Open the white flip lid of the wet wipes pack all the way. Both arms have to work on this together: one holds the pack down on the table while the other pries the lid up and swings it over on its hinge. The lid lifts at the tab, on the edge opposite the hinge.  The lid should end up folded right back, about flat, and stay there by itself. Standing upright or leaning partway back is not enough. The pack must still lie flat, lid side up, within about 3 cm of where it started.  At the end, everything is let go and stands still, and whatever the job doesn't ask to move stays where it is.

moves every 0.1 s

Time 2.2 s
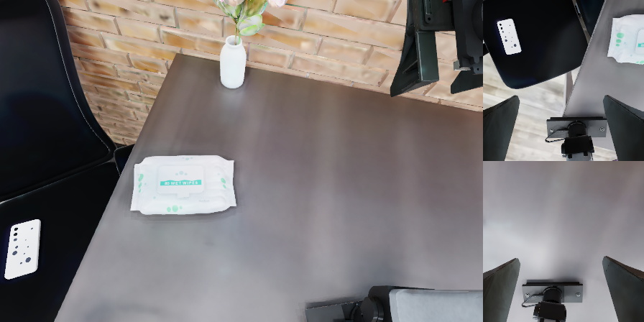C561 R567566317492589545599502514087 L423564295494588548599500511087

R492504499501496501494 L506504499501498497500
R485508499502492502494 L512508497503495495500
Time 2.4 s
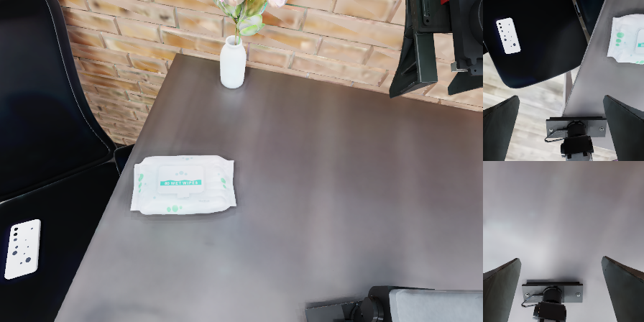C561 R567566317492589545599502514085 L423565295495588547599500511087

R470513497504485504485 L524515494505491490490
R460514494507479506488 L535516491508488486490
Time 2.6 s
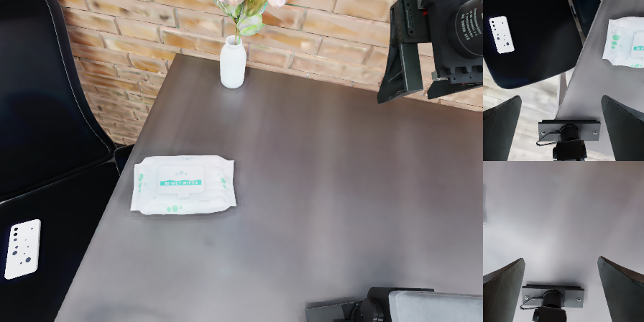C561 R561571317486588545597504522074 L426569295496587549599496516080

R450517490508474508479 L544520489510484481486
R445521489508471509486 L549523489511481477491
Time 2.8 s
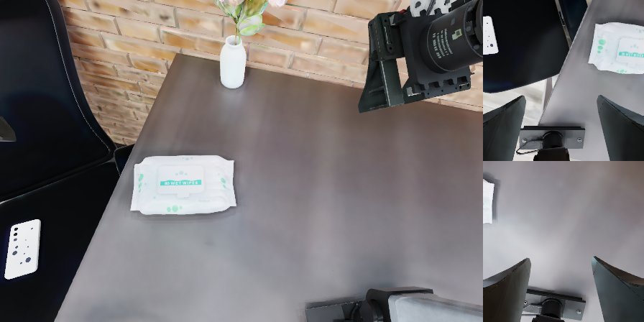C561 R554575316477586546593506535060 L433573293498584554597487522072

R442524489507468509478 L551527488510480474487
R442526489507468509485 L552528488509479473491
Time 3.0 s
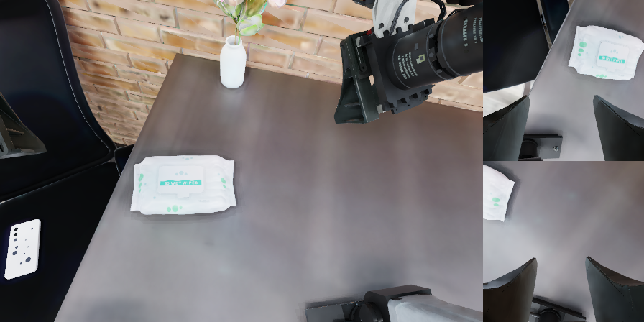C561 R544580315466583545586508550047 L441578292502580560592475529064

R442527488507467510477 L551529489509478473487
R443527487508467510485 L549530490508477473492
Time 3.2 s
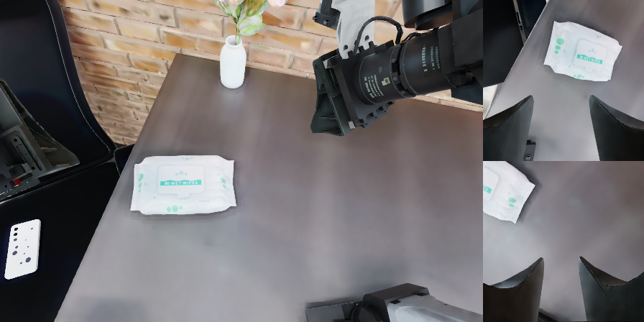C561 R535586314455579541576510564032 L450583290509575565586461533056

R444527487508467510478 L544531491507475473487
R445528486507467510485 L539532492507474474491
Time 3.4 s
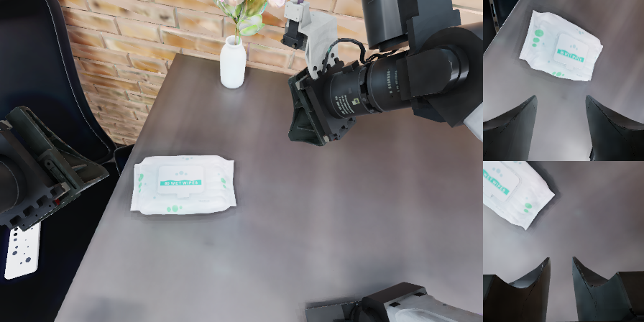C561 R526591313445575536564511576018 L459589288513570570577449537048

R446529486507467510478 L536534494507473475488
R446532486507466510486 L532535495506471475492
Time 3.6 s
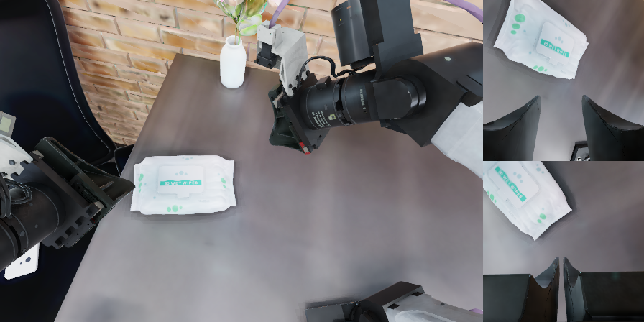C561 R518596312436570530550509586002 L467594286516565574567437540040

R448538486506466509500 L528536499507470475495
R451541486505466508500 L524537502507469476500
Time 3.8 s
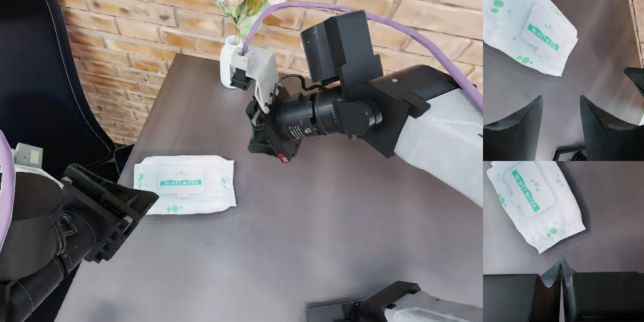C561 R510603311429567521535508593000 L475601285518560578554428543038

R457539486505468508500 L517535505507469478500
R463536487505470508500 L510531508508470480500
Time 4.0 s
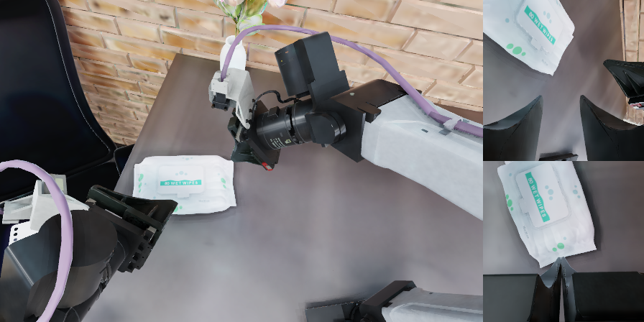C561 R503610310424564511520507598000 L481607285516556581541421546038

R471531488505474507500 L502528511507473483500
R477527490504477507500 L498526511506477486500
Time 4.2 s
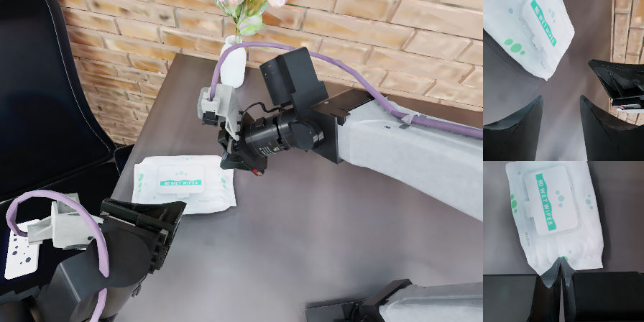C561 R500615310422562505511506599000 L483611286513553584531417547038

R483520491504482506500 L495519510505482490500
R487516492503485506500 L494515508504486492500
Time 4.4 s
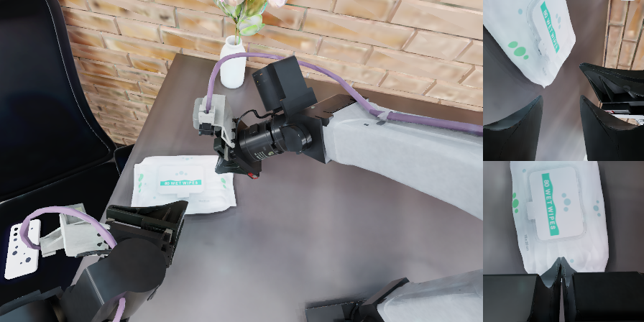C561 R497620309420560498500504600000 L483615288508550586519414548038

R491510493503489505500 L493509506503490495500
R493506494502491504500 L494507503502493497500
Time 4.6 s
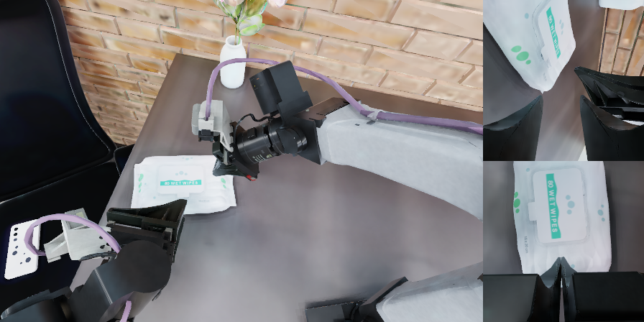C561 R496621309419559496497503600000 L483617289506549587515413548038

R495503495501494503500 L495503502502496499500
R495501496501495503500 L496502501502497500500
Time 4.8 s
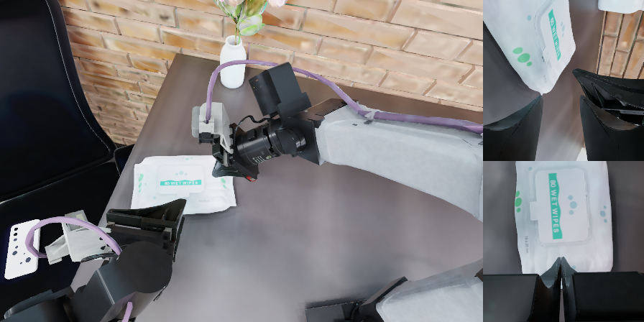C561 R496622308419559494494502600000 L483617289505548587513413547038

R496500496500496503500 L496501500
R496500496500497502500 L497501500
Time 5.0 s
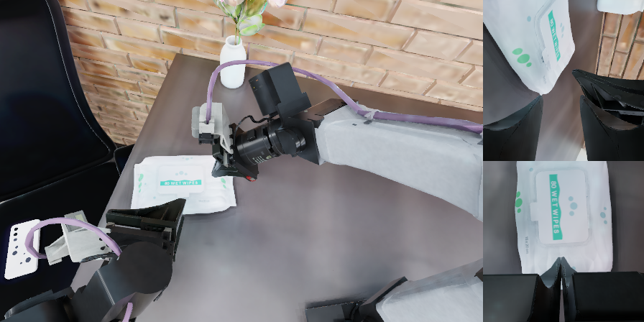C561 R496622308419558494494502600000 L483617289505548588513413547038

R497500496500497502500 L497501500
R497501497500497502500 L497502500
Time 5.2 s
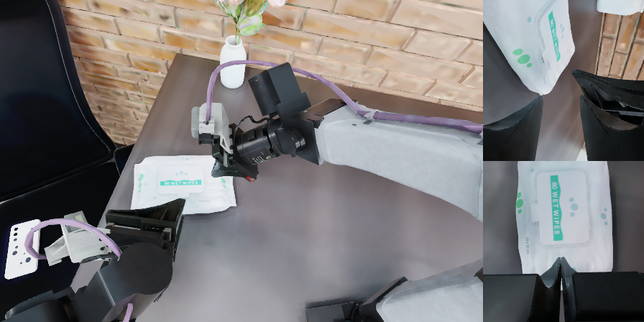C561 R495622308419558494493502600000 L482617289504548588513413547038

R497501497 L498501500
R498501497
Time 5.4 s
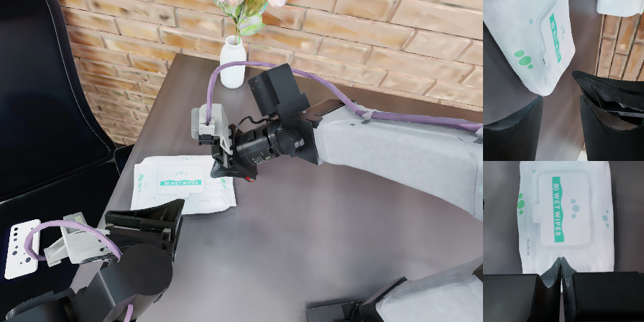C561 R495622308418557492492502600000 L482618289503547588513412547038

hold
hold
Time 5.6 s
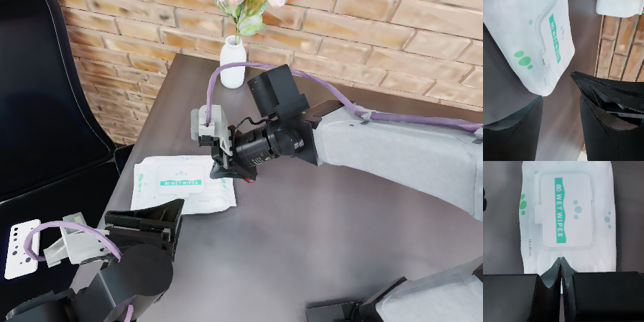C561 R495622307418557492491502600000 L482617289503547588513412546038

hold
hold
R501505503 L500501505499500499500
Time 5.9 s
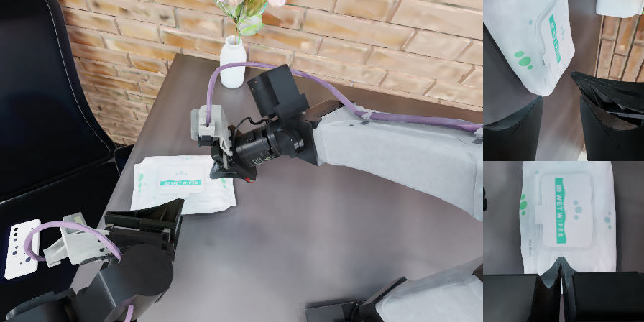C561 R495622307418557492491502600000 L482617289503547588512412546038

R501509505 L501501510498500499500
R502516504 L501505513496501500500
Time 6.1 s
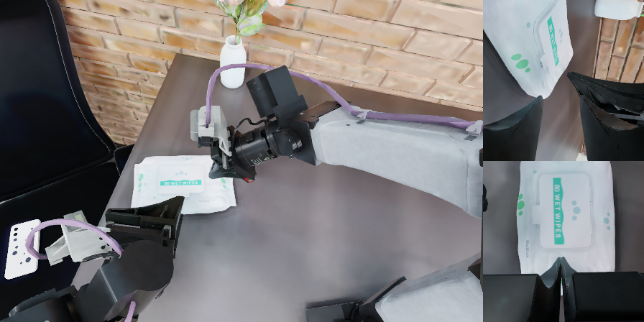C561 R494624308418556491490501600000 L481618291502547588511412547038

R502519503 L502507514494502500500
R505521502 L505507514494503500500
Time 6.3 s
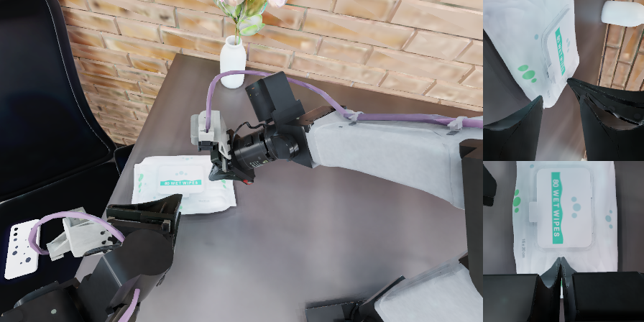C561 R494627308418556491490501599000 L480621293500551586512415550038

R508522501 L508504515494504499500
R512522502 L510500516495504498500
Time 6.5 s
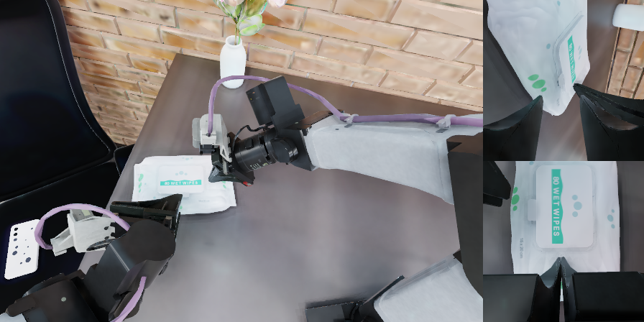C561 R494628308416554490489500599000 L480625294499555584514417554038

R517528502498501497500 L510497516496504497500
R520532502498502495500 L510496513498504497500
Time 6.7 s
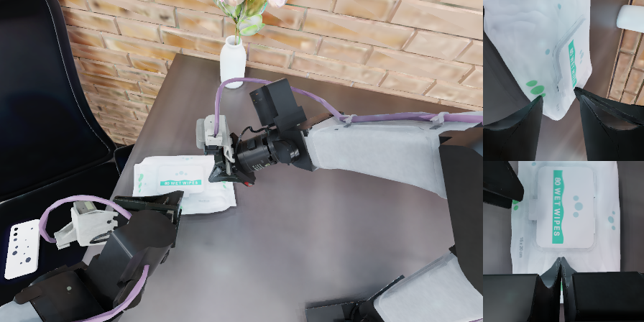C561 R494629308415551488486499599000 L480626296499557582514418556038

R523536502498503493500 L510495511498504497500
R522535502498504491500 L509495506499503498500
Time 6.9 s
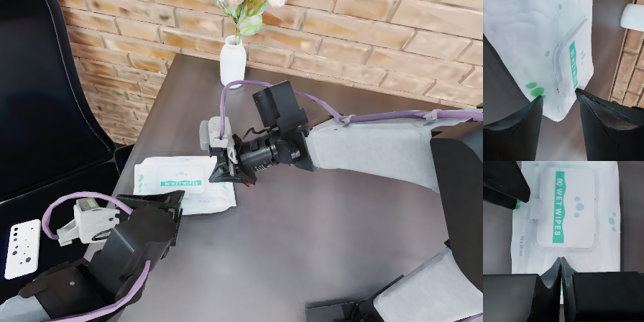C561 R494629308413548487484498599000 L480627297500558581514419558038

R522533502497505490500 L508496503500503498500
R521531502497507489500 L507494503500503498500
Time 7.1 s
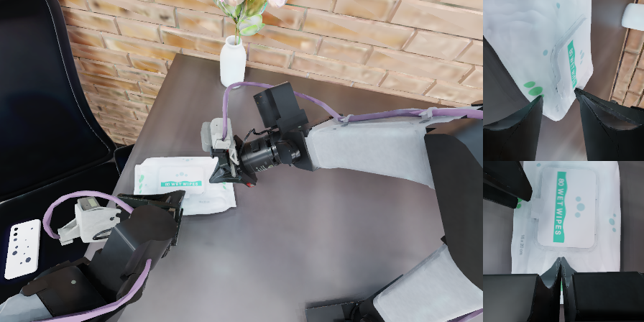C561 R494630308413547486483498598000 L480627297500558581514419558038

R521530502497507488500 L506494503
R521530502497508487500 L506495502
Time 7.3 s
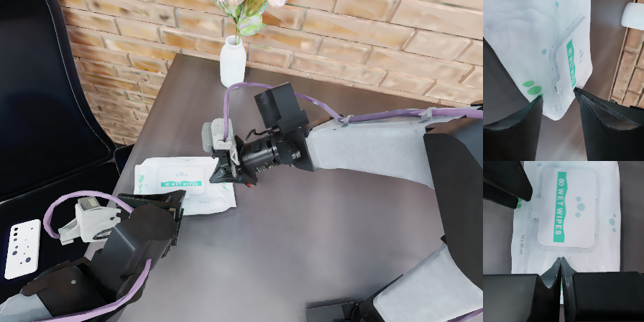C561 R494630308413547486483497598000 L481627297500558581514419558038

R520530503497508487500 L506494502
R521530503497508487500 L505495503
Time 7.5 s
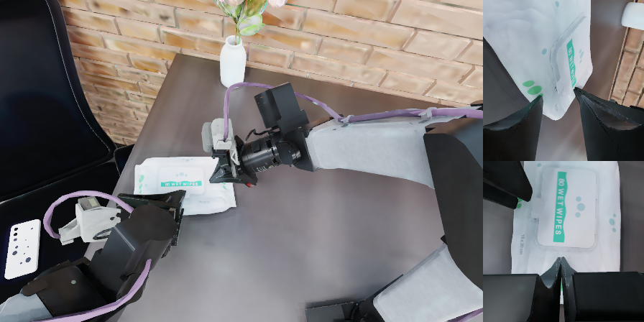C561 R494630308413547486483497598000 L481627297501558581514420558038

R521530503497508487500 L505494503
R521530503497508487500 L505494503
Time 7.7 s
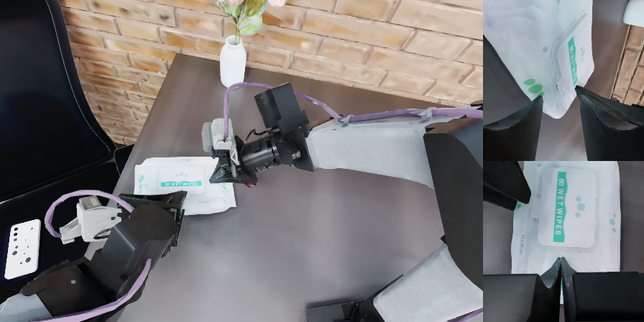C561 R494630308413547486483497598000 L481627296502559581515420558038

R520530503497508487500 L504494504
R520530503497508487500 L502494503
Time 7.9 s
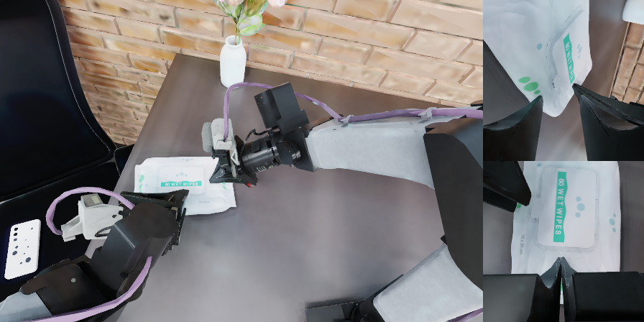C561 R494630308413547486483497598000 L482626297503559581515420558038

R521530503497508487500 L500497502
R521530503497508487500 L500498501
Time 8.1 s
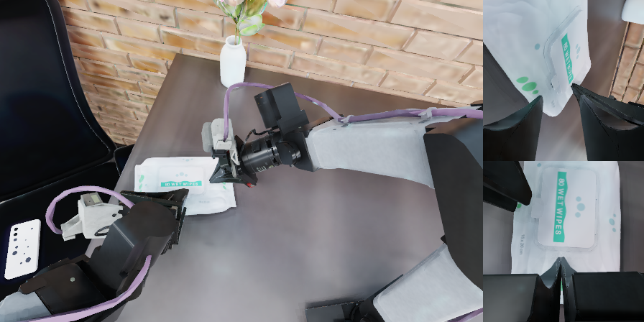C561 R494630308413547486483497598000 L482626297503559581515420558038

R520530503497508487500
R520530503497508487500
R521530503497508487500
R521530503497508487500
R521530503497508487500 L499501503
R520530503497508487500 L498502507501499500500
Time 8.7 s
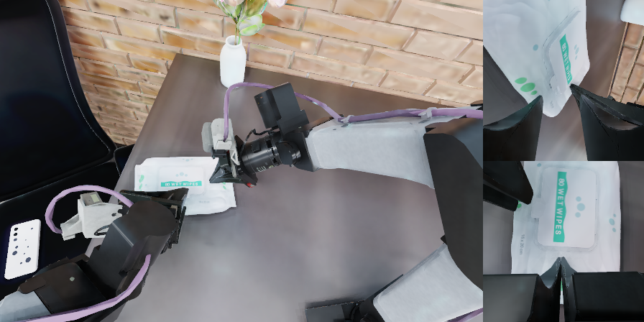C561 R494630308413547486483497598000 L482625298503558581514419557038

R520530503497508487500 L498504508
R521530503497508487500 L499508506
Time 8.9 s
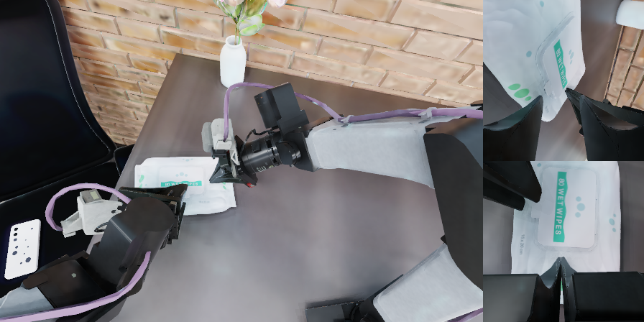C561 R494630308413547486483497598000 L482625299502557582513418556038

R521530503497508487500 L499507505
R520530503497508487500 L499506505
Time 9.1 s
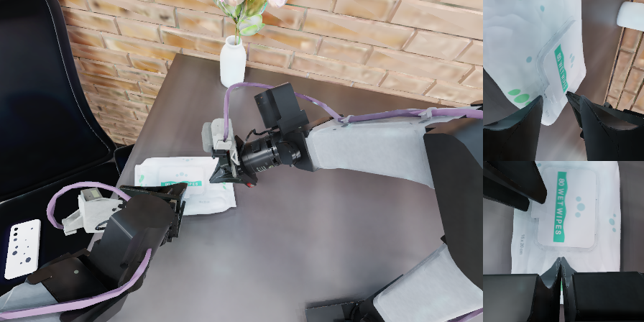C561 R494630308413547486483497598000 L481626300502557582513419557038

R520530503497508487500 L500504505
R521530503497508487500 L501505505
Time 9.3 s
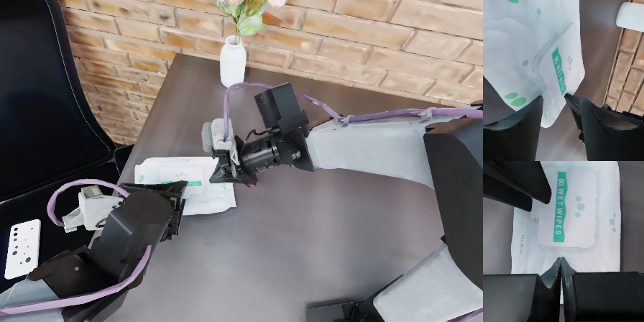C561 R494630308413547486483497598000 L481626301502557582513419556038

R521530503497508487500 L501504504
R520530503497508487500 L500503505
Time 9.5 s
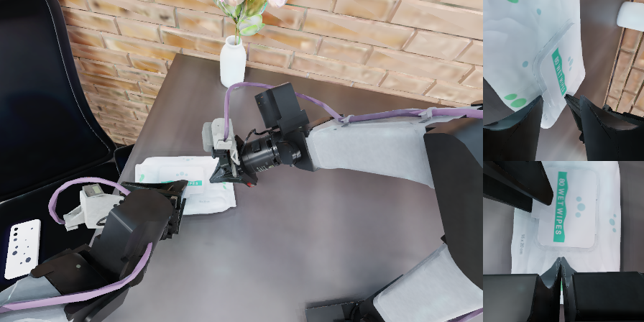C561 R495630308413547486483497598000 L481626302503558582514419557038

R520530503497508487500 L500495505501500500500
R520530502497508487500 L501488505502500499500
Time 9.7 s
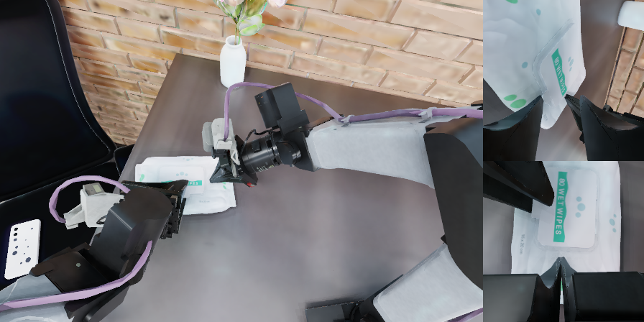C561 R495630308413547486483497598000 L481626302503558581514419557038

R520530502497507487500 L501485507
R520530502496508487500 L501483509503499499500
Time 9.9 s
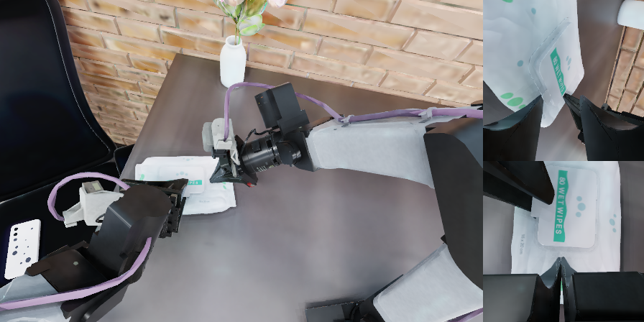C561 R495630308413547486483497598000 L482625303503558582514419557038

R520530503497508487500 L500487514502499500500
R520530502497507487500 L499494515500499501500
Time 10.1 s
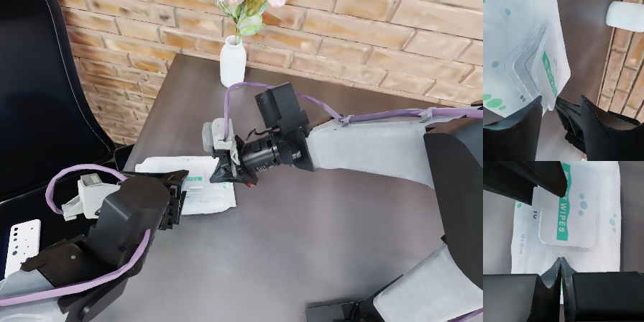C561 R495630308413547486483497598000 L482621306503556583512417555038

R520530502497508487500 L498495517493499503500
R520530503497508487500 L500492519487500503500
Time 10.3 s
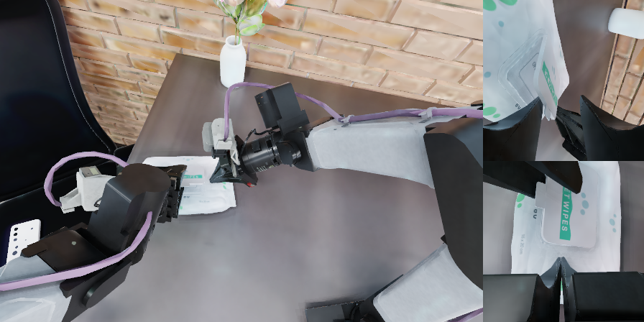C561 R495630308413547486483497598000 L480621308500561579514421560038

R520530502497508487500 L503484525486500501500
R520530502497508487500 L506483528487501499500
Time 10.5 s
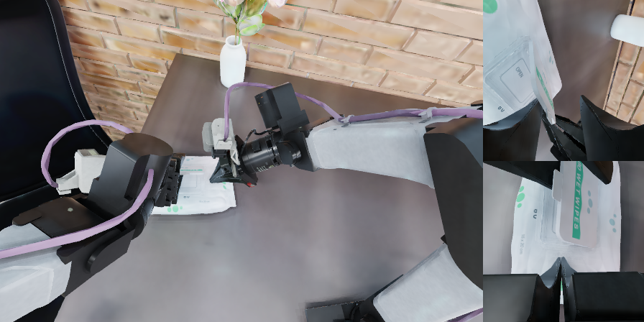C561 R495630308413547486483497598000 L480617313498567574514427567038

R520530502496508487500 L505492529486501499500
R520530502496508487500 L504500530485501499500
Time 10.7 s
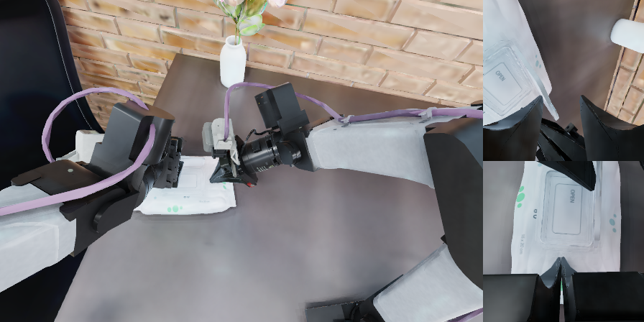C561 R495630308413547486483497598000 L480615318497573569514432572038

R520530502497508487500 L503509530484501500500
R520529503497508487500 L503514530484501500500
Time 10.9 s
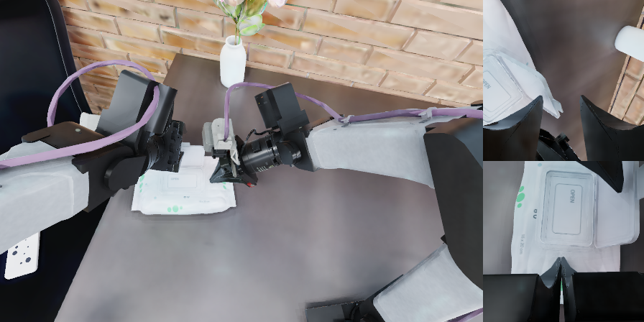C561 R495630308413547486483497598000 L480616324496579562513439578038

R520530502496508487500 L502522526484501500500
R520530502497508487500 L501527522485500500500
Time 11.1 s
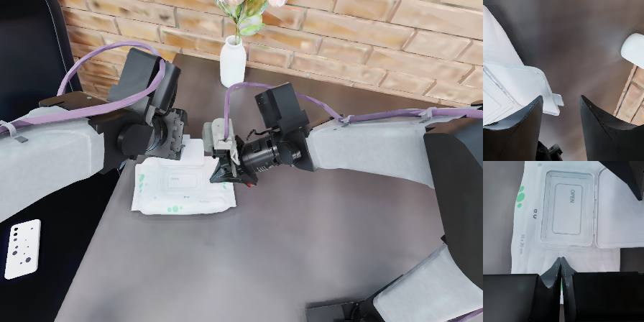C561 R495630308413547486483497598000 L480618329495584555513446583038

R520529503497508487500 L500530515485500500500
R520530502496508487500 L500531510486500500500
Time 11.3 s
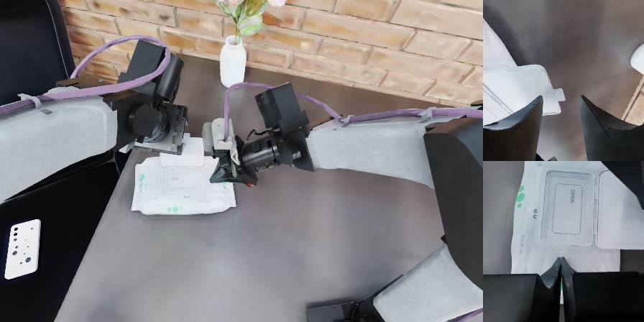C561 R495630308413547486483497598000 L479622331494587549513452587038

R520530502497508487500 L501528505488500500500
R520529503497508487500 L501526501489500500500
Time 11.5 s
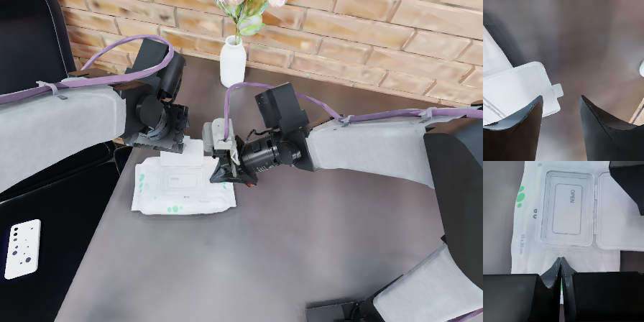C561 R495630308413547486483497598000 L479626332494590543513458590038

R520530502496508487500 L501518499493500500500
R520530502497508487500 L501512499496500500500
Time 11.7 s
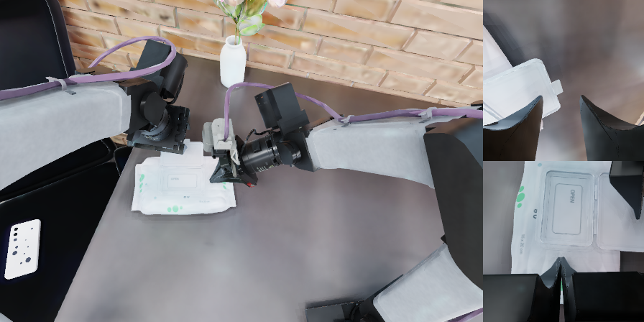C561 R495630308413547486483497598000 L479628332494591540513461591038

R520530503497508487500 L500509499
R520530502496508487500 L500509499
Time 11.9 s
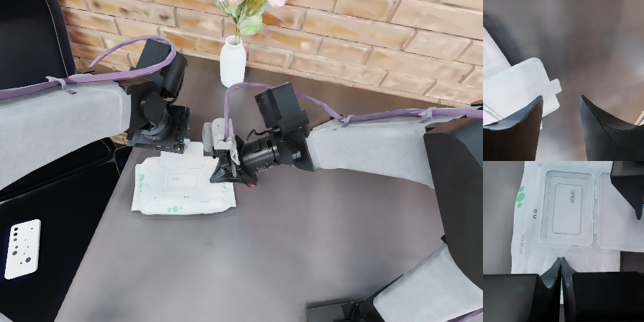C561 R495630308413547486483497598000 L479628333494591540513461591038

R520530502496508487500 L500509498
R520530502497508487500 L500510498
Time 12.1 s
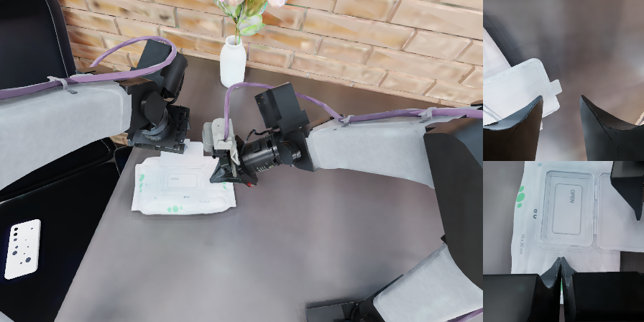C561 R495630308413547486483497598000 L479628333494591540513461591038

R520529503497508487500 L500508498
R520530502497508487500 L500505498
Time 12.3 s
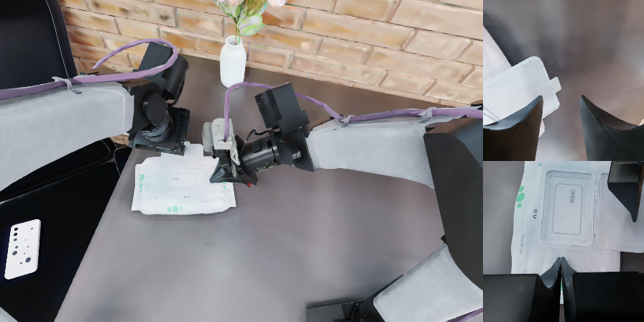C561 R495630308413547486483497598000 L479630332494592539513462592038

R520530502497508487500 L500502499
R520530502496508487500
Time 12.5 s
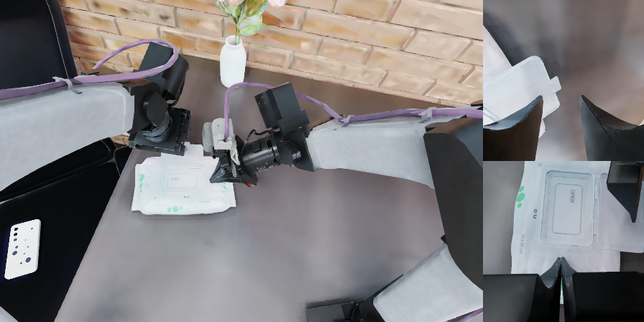C561 R495630308413547486483497598000 L479630332494592538513463592038

R520530502496508487500
R510512502497508487500 L499490499
R500494501497508487500 L498479498
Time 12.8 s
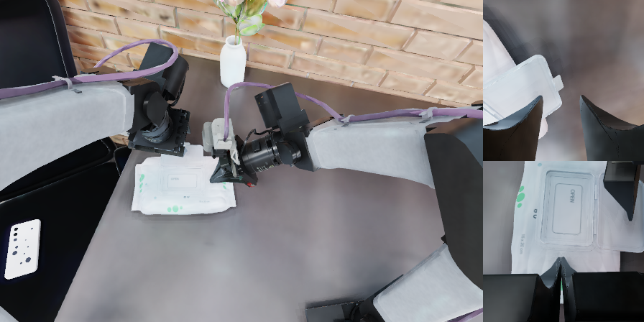C561 R495630308414548487484498599000 L479630331493593536513465593038

R503481503497508488500 L496465498502500499518
R505469505499507491500 L493453498504500498518
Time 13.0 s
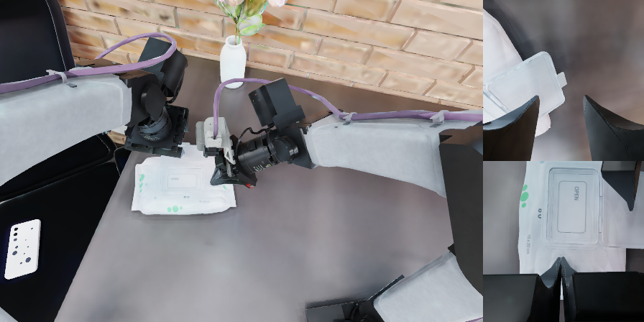C561 R495629307416553487485502599000 L478628330492594534513467594045

R513457510501506496530 L490446496505500498533
R517446516505504500530 L488444496507501498523
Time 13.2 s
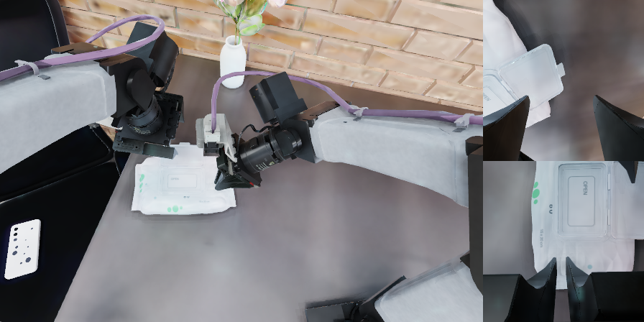C561 R498625304420558484488509599019 L476620329493594533512468594071

R524449519508503502540 L489454494506501498521
R530458520509502503532 L489463493505501499509
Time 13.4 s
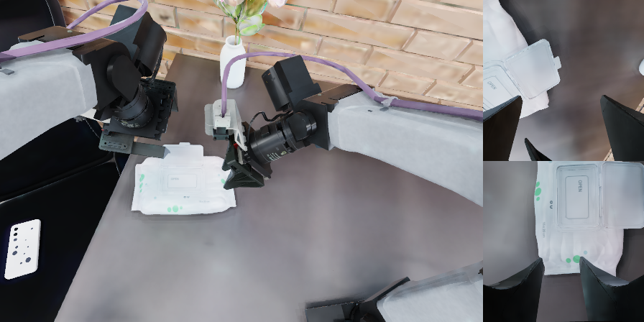C561 R503618306420558486490510599046 L473614327493594535512466593083

R526470517508500503540 L492472494504501499505
R520476515509499504533 L494476495504502499500
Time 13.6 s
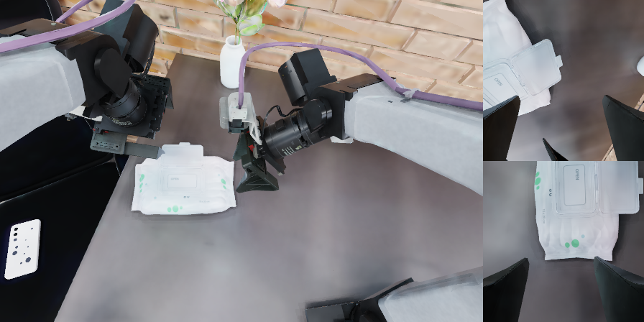C561 R507616307420558487491509599075 L472611326493594535512466593085

R511479513509499504519 L497480497504502499500
R507481511508499503506 L498482499504501499500
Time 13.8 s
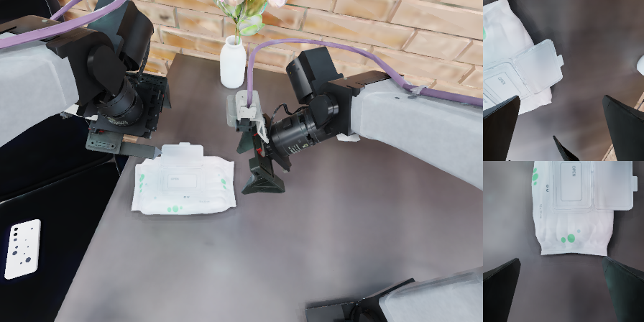C561 R509616308419558487489507599087 L471610326493594535513466593085

R504481509507500503500 L500484500504501499500
R502482510507501503500 L500486500504501499500
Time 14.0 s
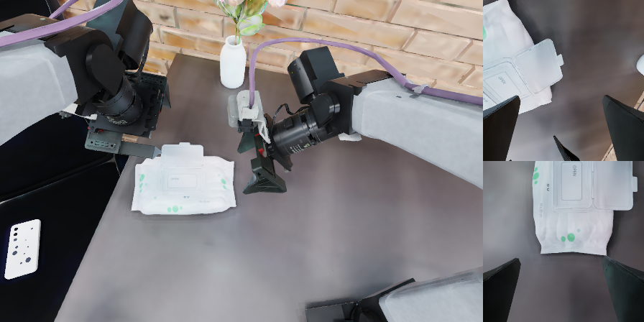C561 R509616308419558487489506599087 L471610326493594534513467593085

R502482509506501502500 L500486500504501499500
R502484508504501502500 L500486500504500499500
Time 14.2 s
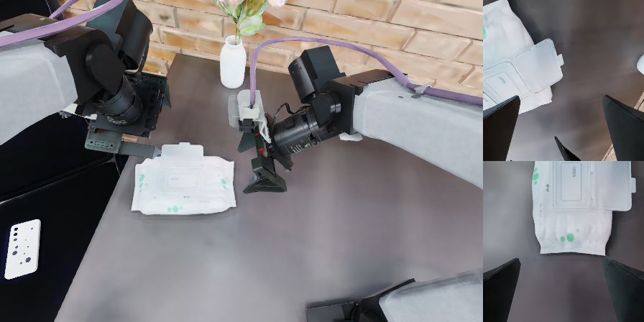C561 R509615308419557487488506599087 L471610325493594534513467593085

R502484508504501502500 L500486500504500499500
R501486507504501502500 L500488500504500499500
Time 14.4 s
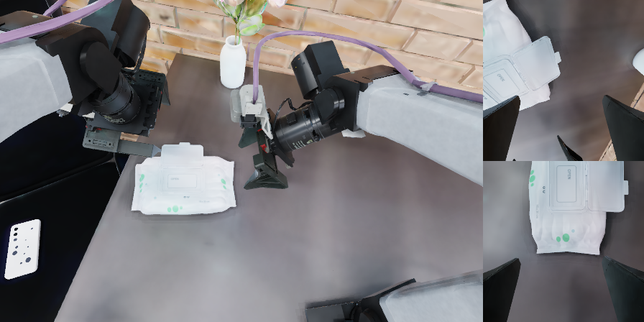C561 R510613310418557489489503599087 L471608325494593537513464592085

R500491504 L500494500
R500496502
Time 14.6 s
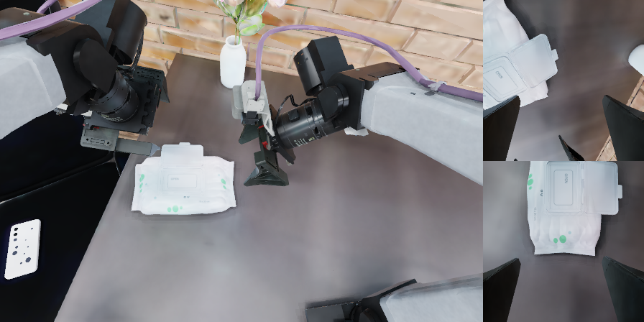C561 R509611310418556490489501599087 L471606325494592538513463592085

hold
hold
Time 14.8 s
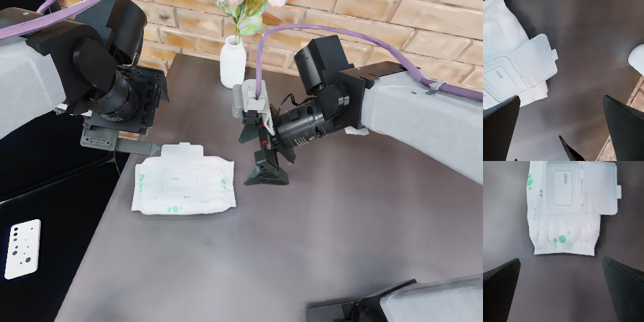C561 R509611310418556491489501599087 L471606325494592538513463592085

hold
hold
L500502500
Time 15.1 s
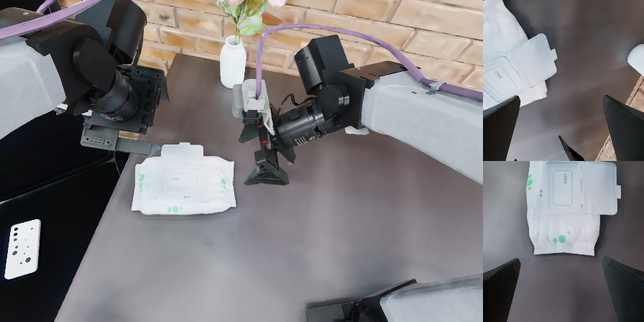C561 R509611310418556491489501599087 L471606326494592539513462592086

L500502499
L500502499
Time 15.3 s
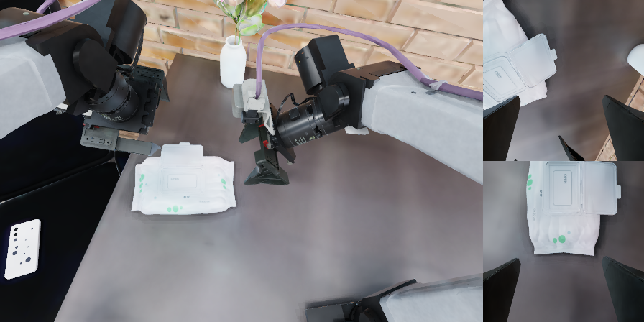C561 R509611310418556491489501599087 L471606326494592539513462592086

L500502499
L500502499
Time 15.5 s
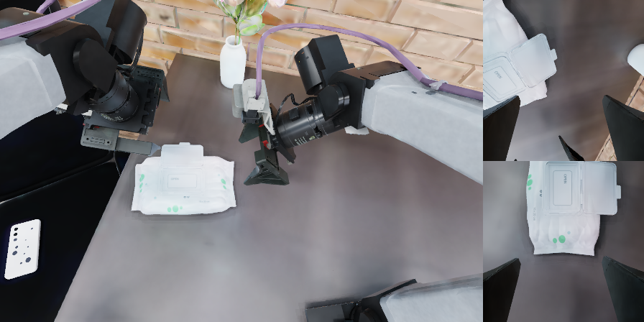C561 R509611310418556491489501599087 L471606326494592539513462592086

L500502499
L500502499
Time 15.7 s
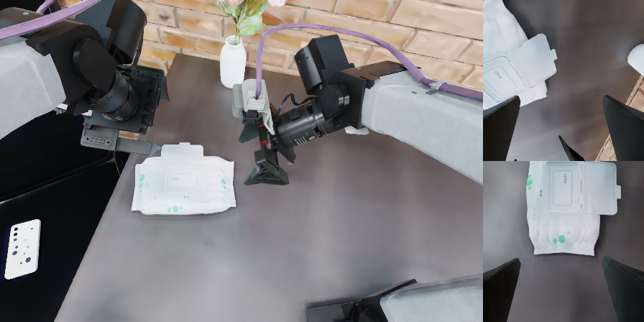C561 R509611310418556491489501599087 L471606326494592539513462592086

L500502499
L500502499
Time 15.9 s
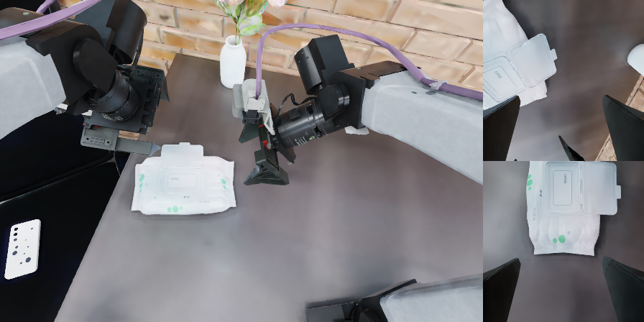C561 R509611310418556491489501599087 L471606326494592539513462592086

L500502499
L500502499
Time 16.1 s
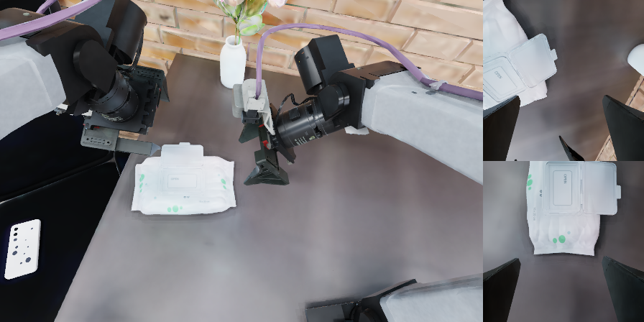C561 R509611310418556491489501599087 L471606326494592538513462592086

hold
hold
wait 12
done
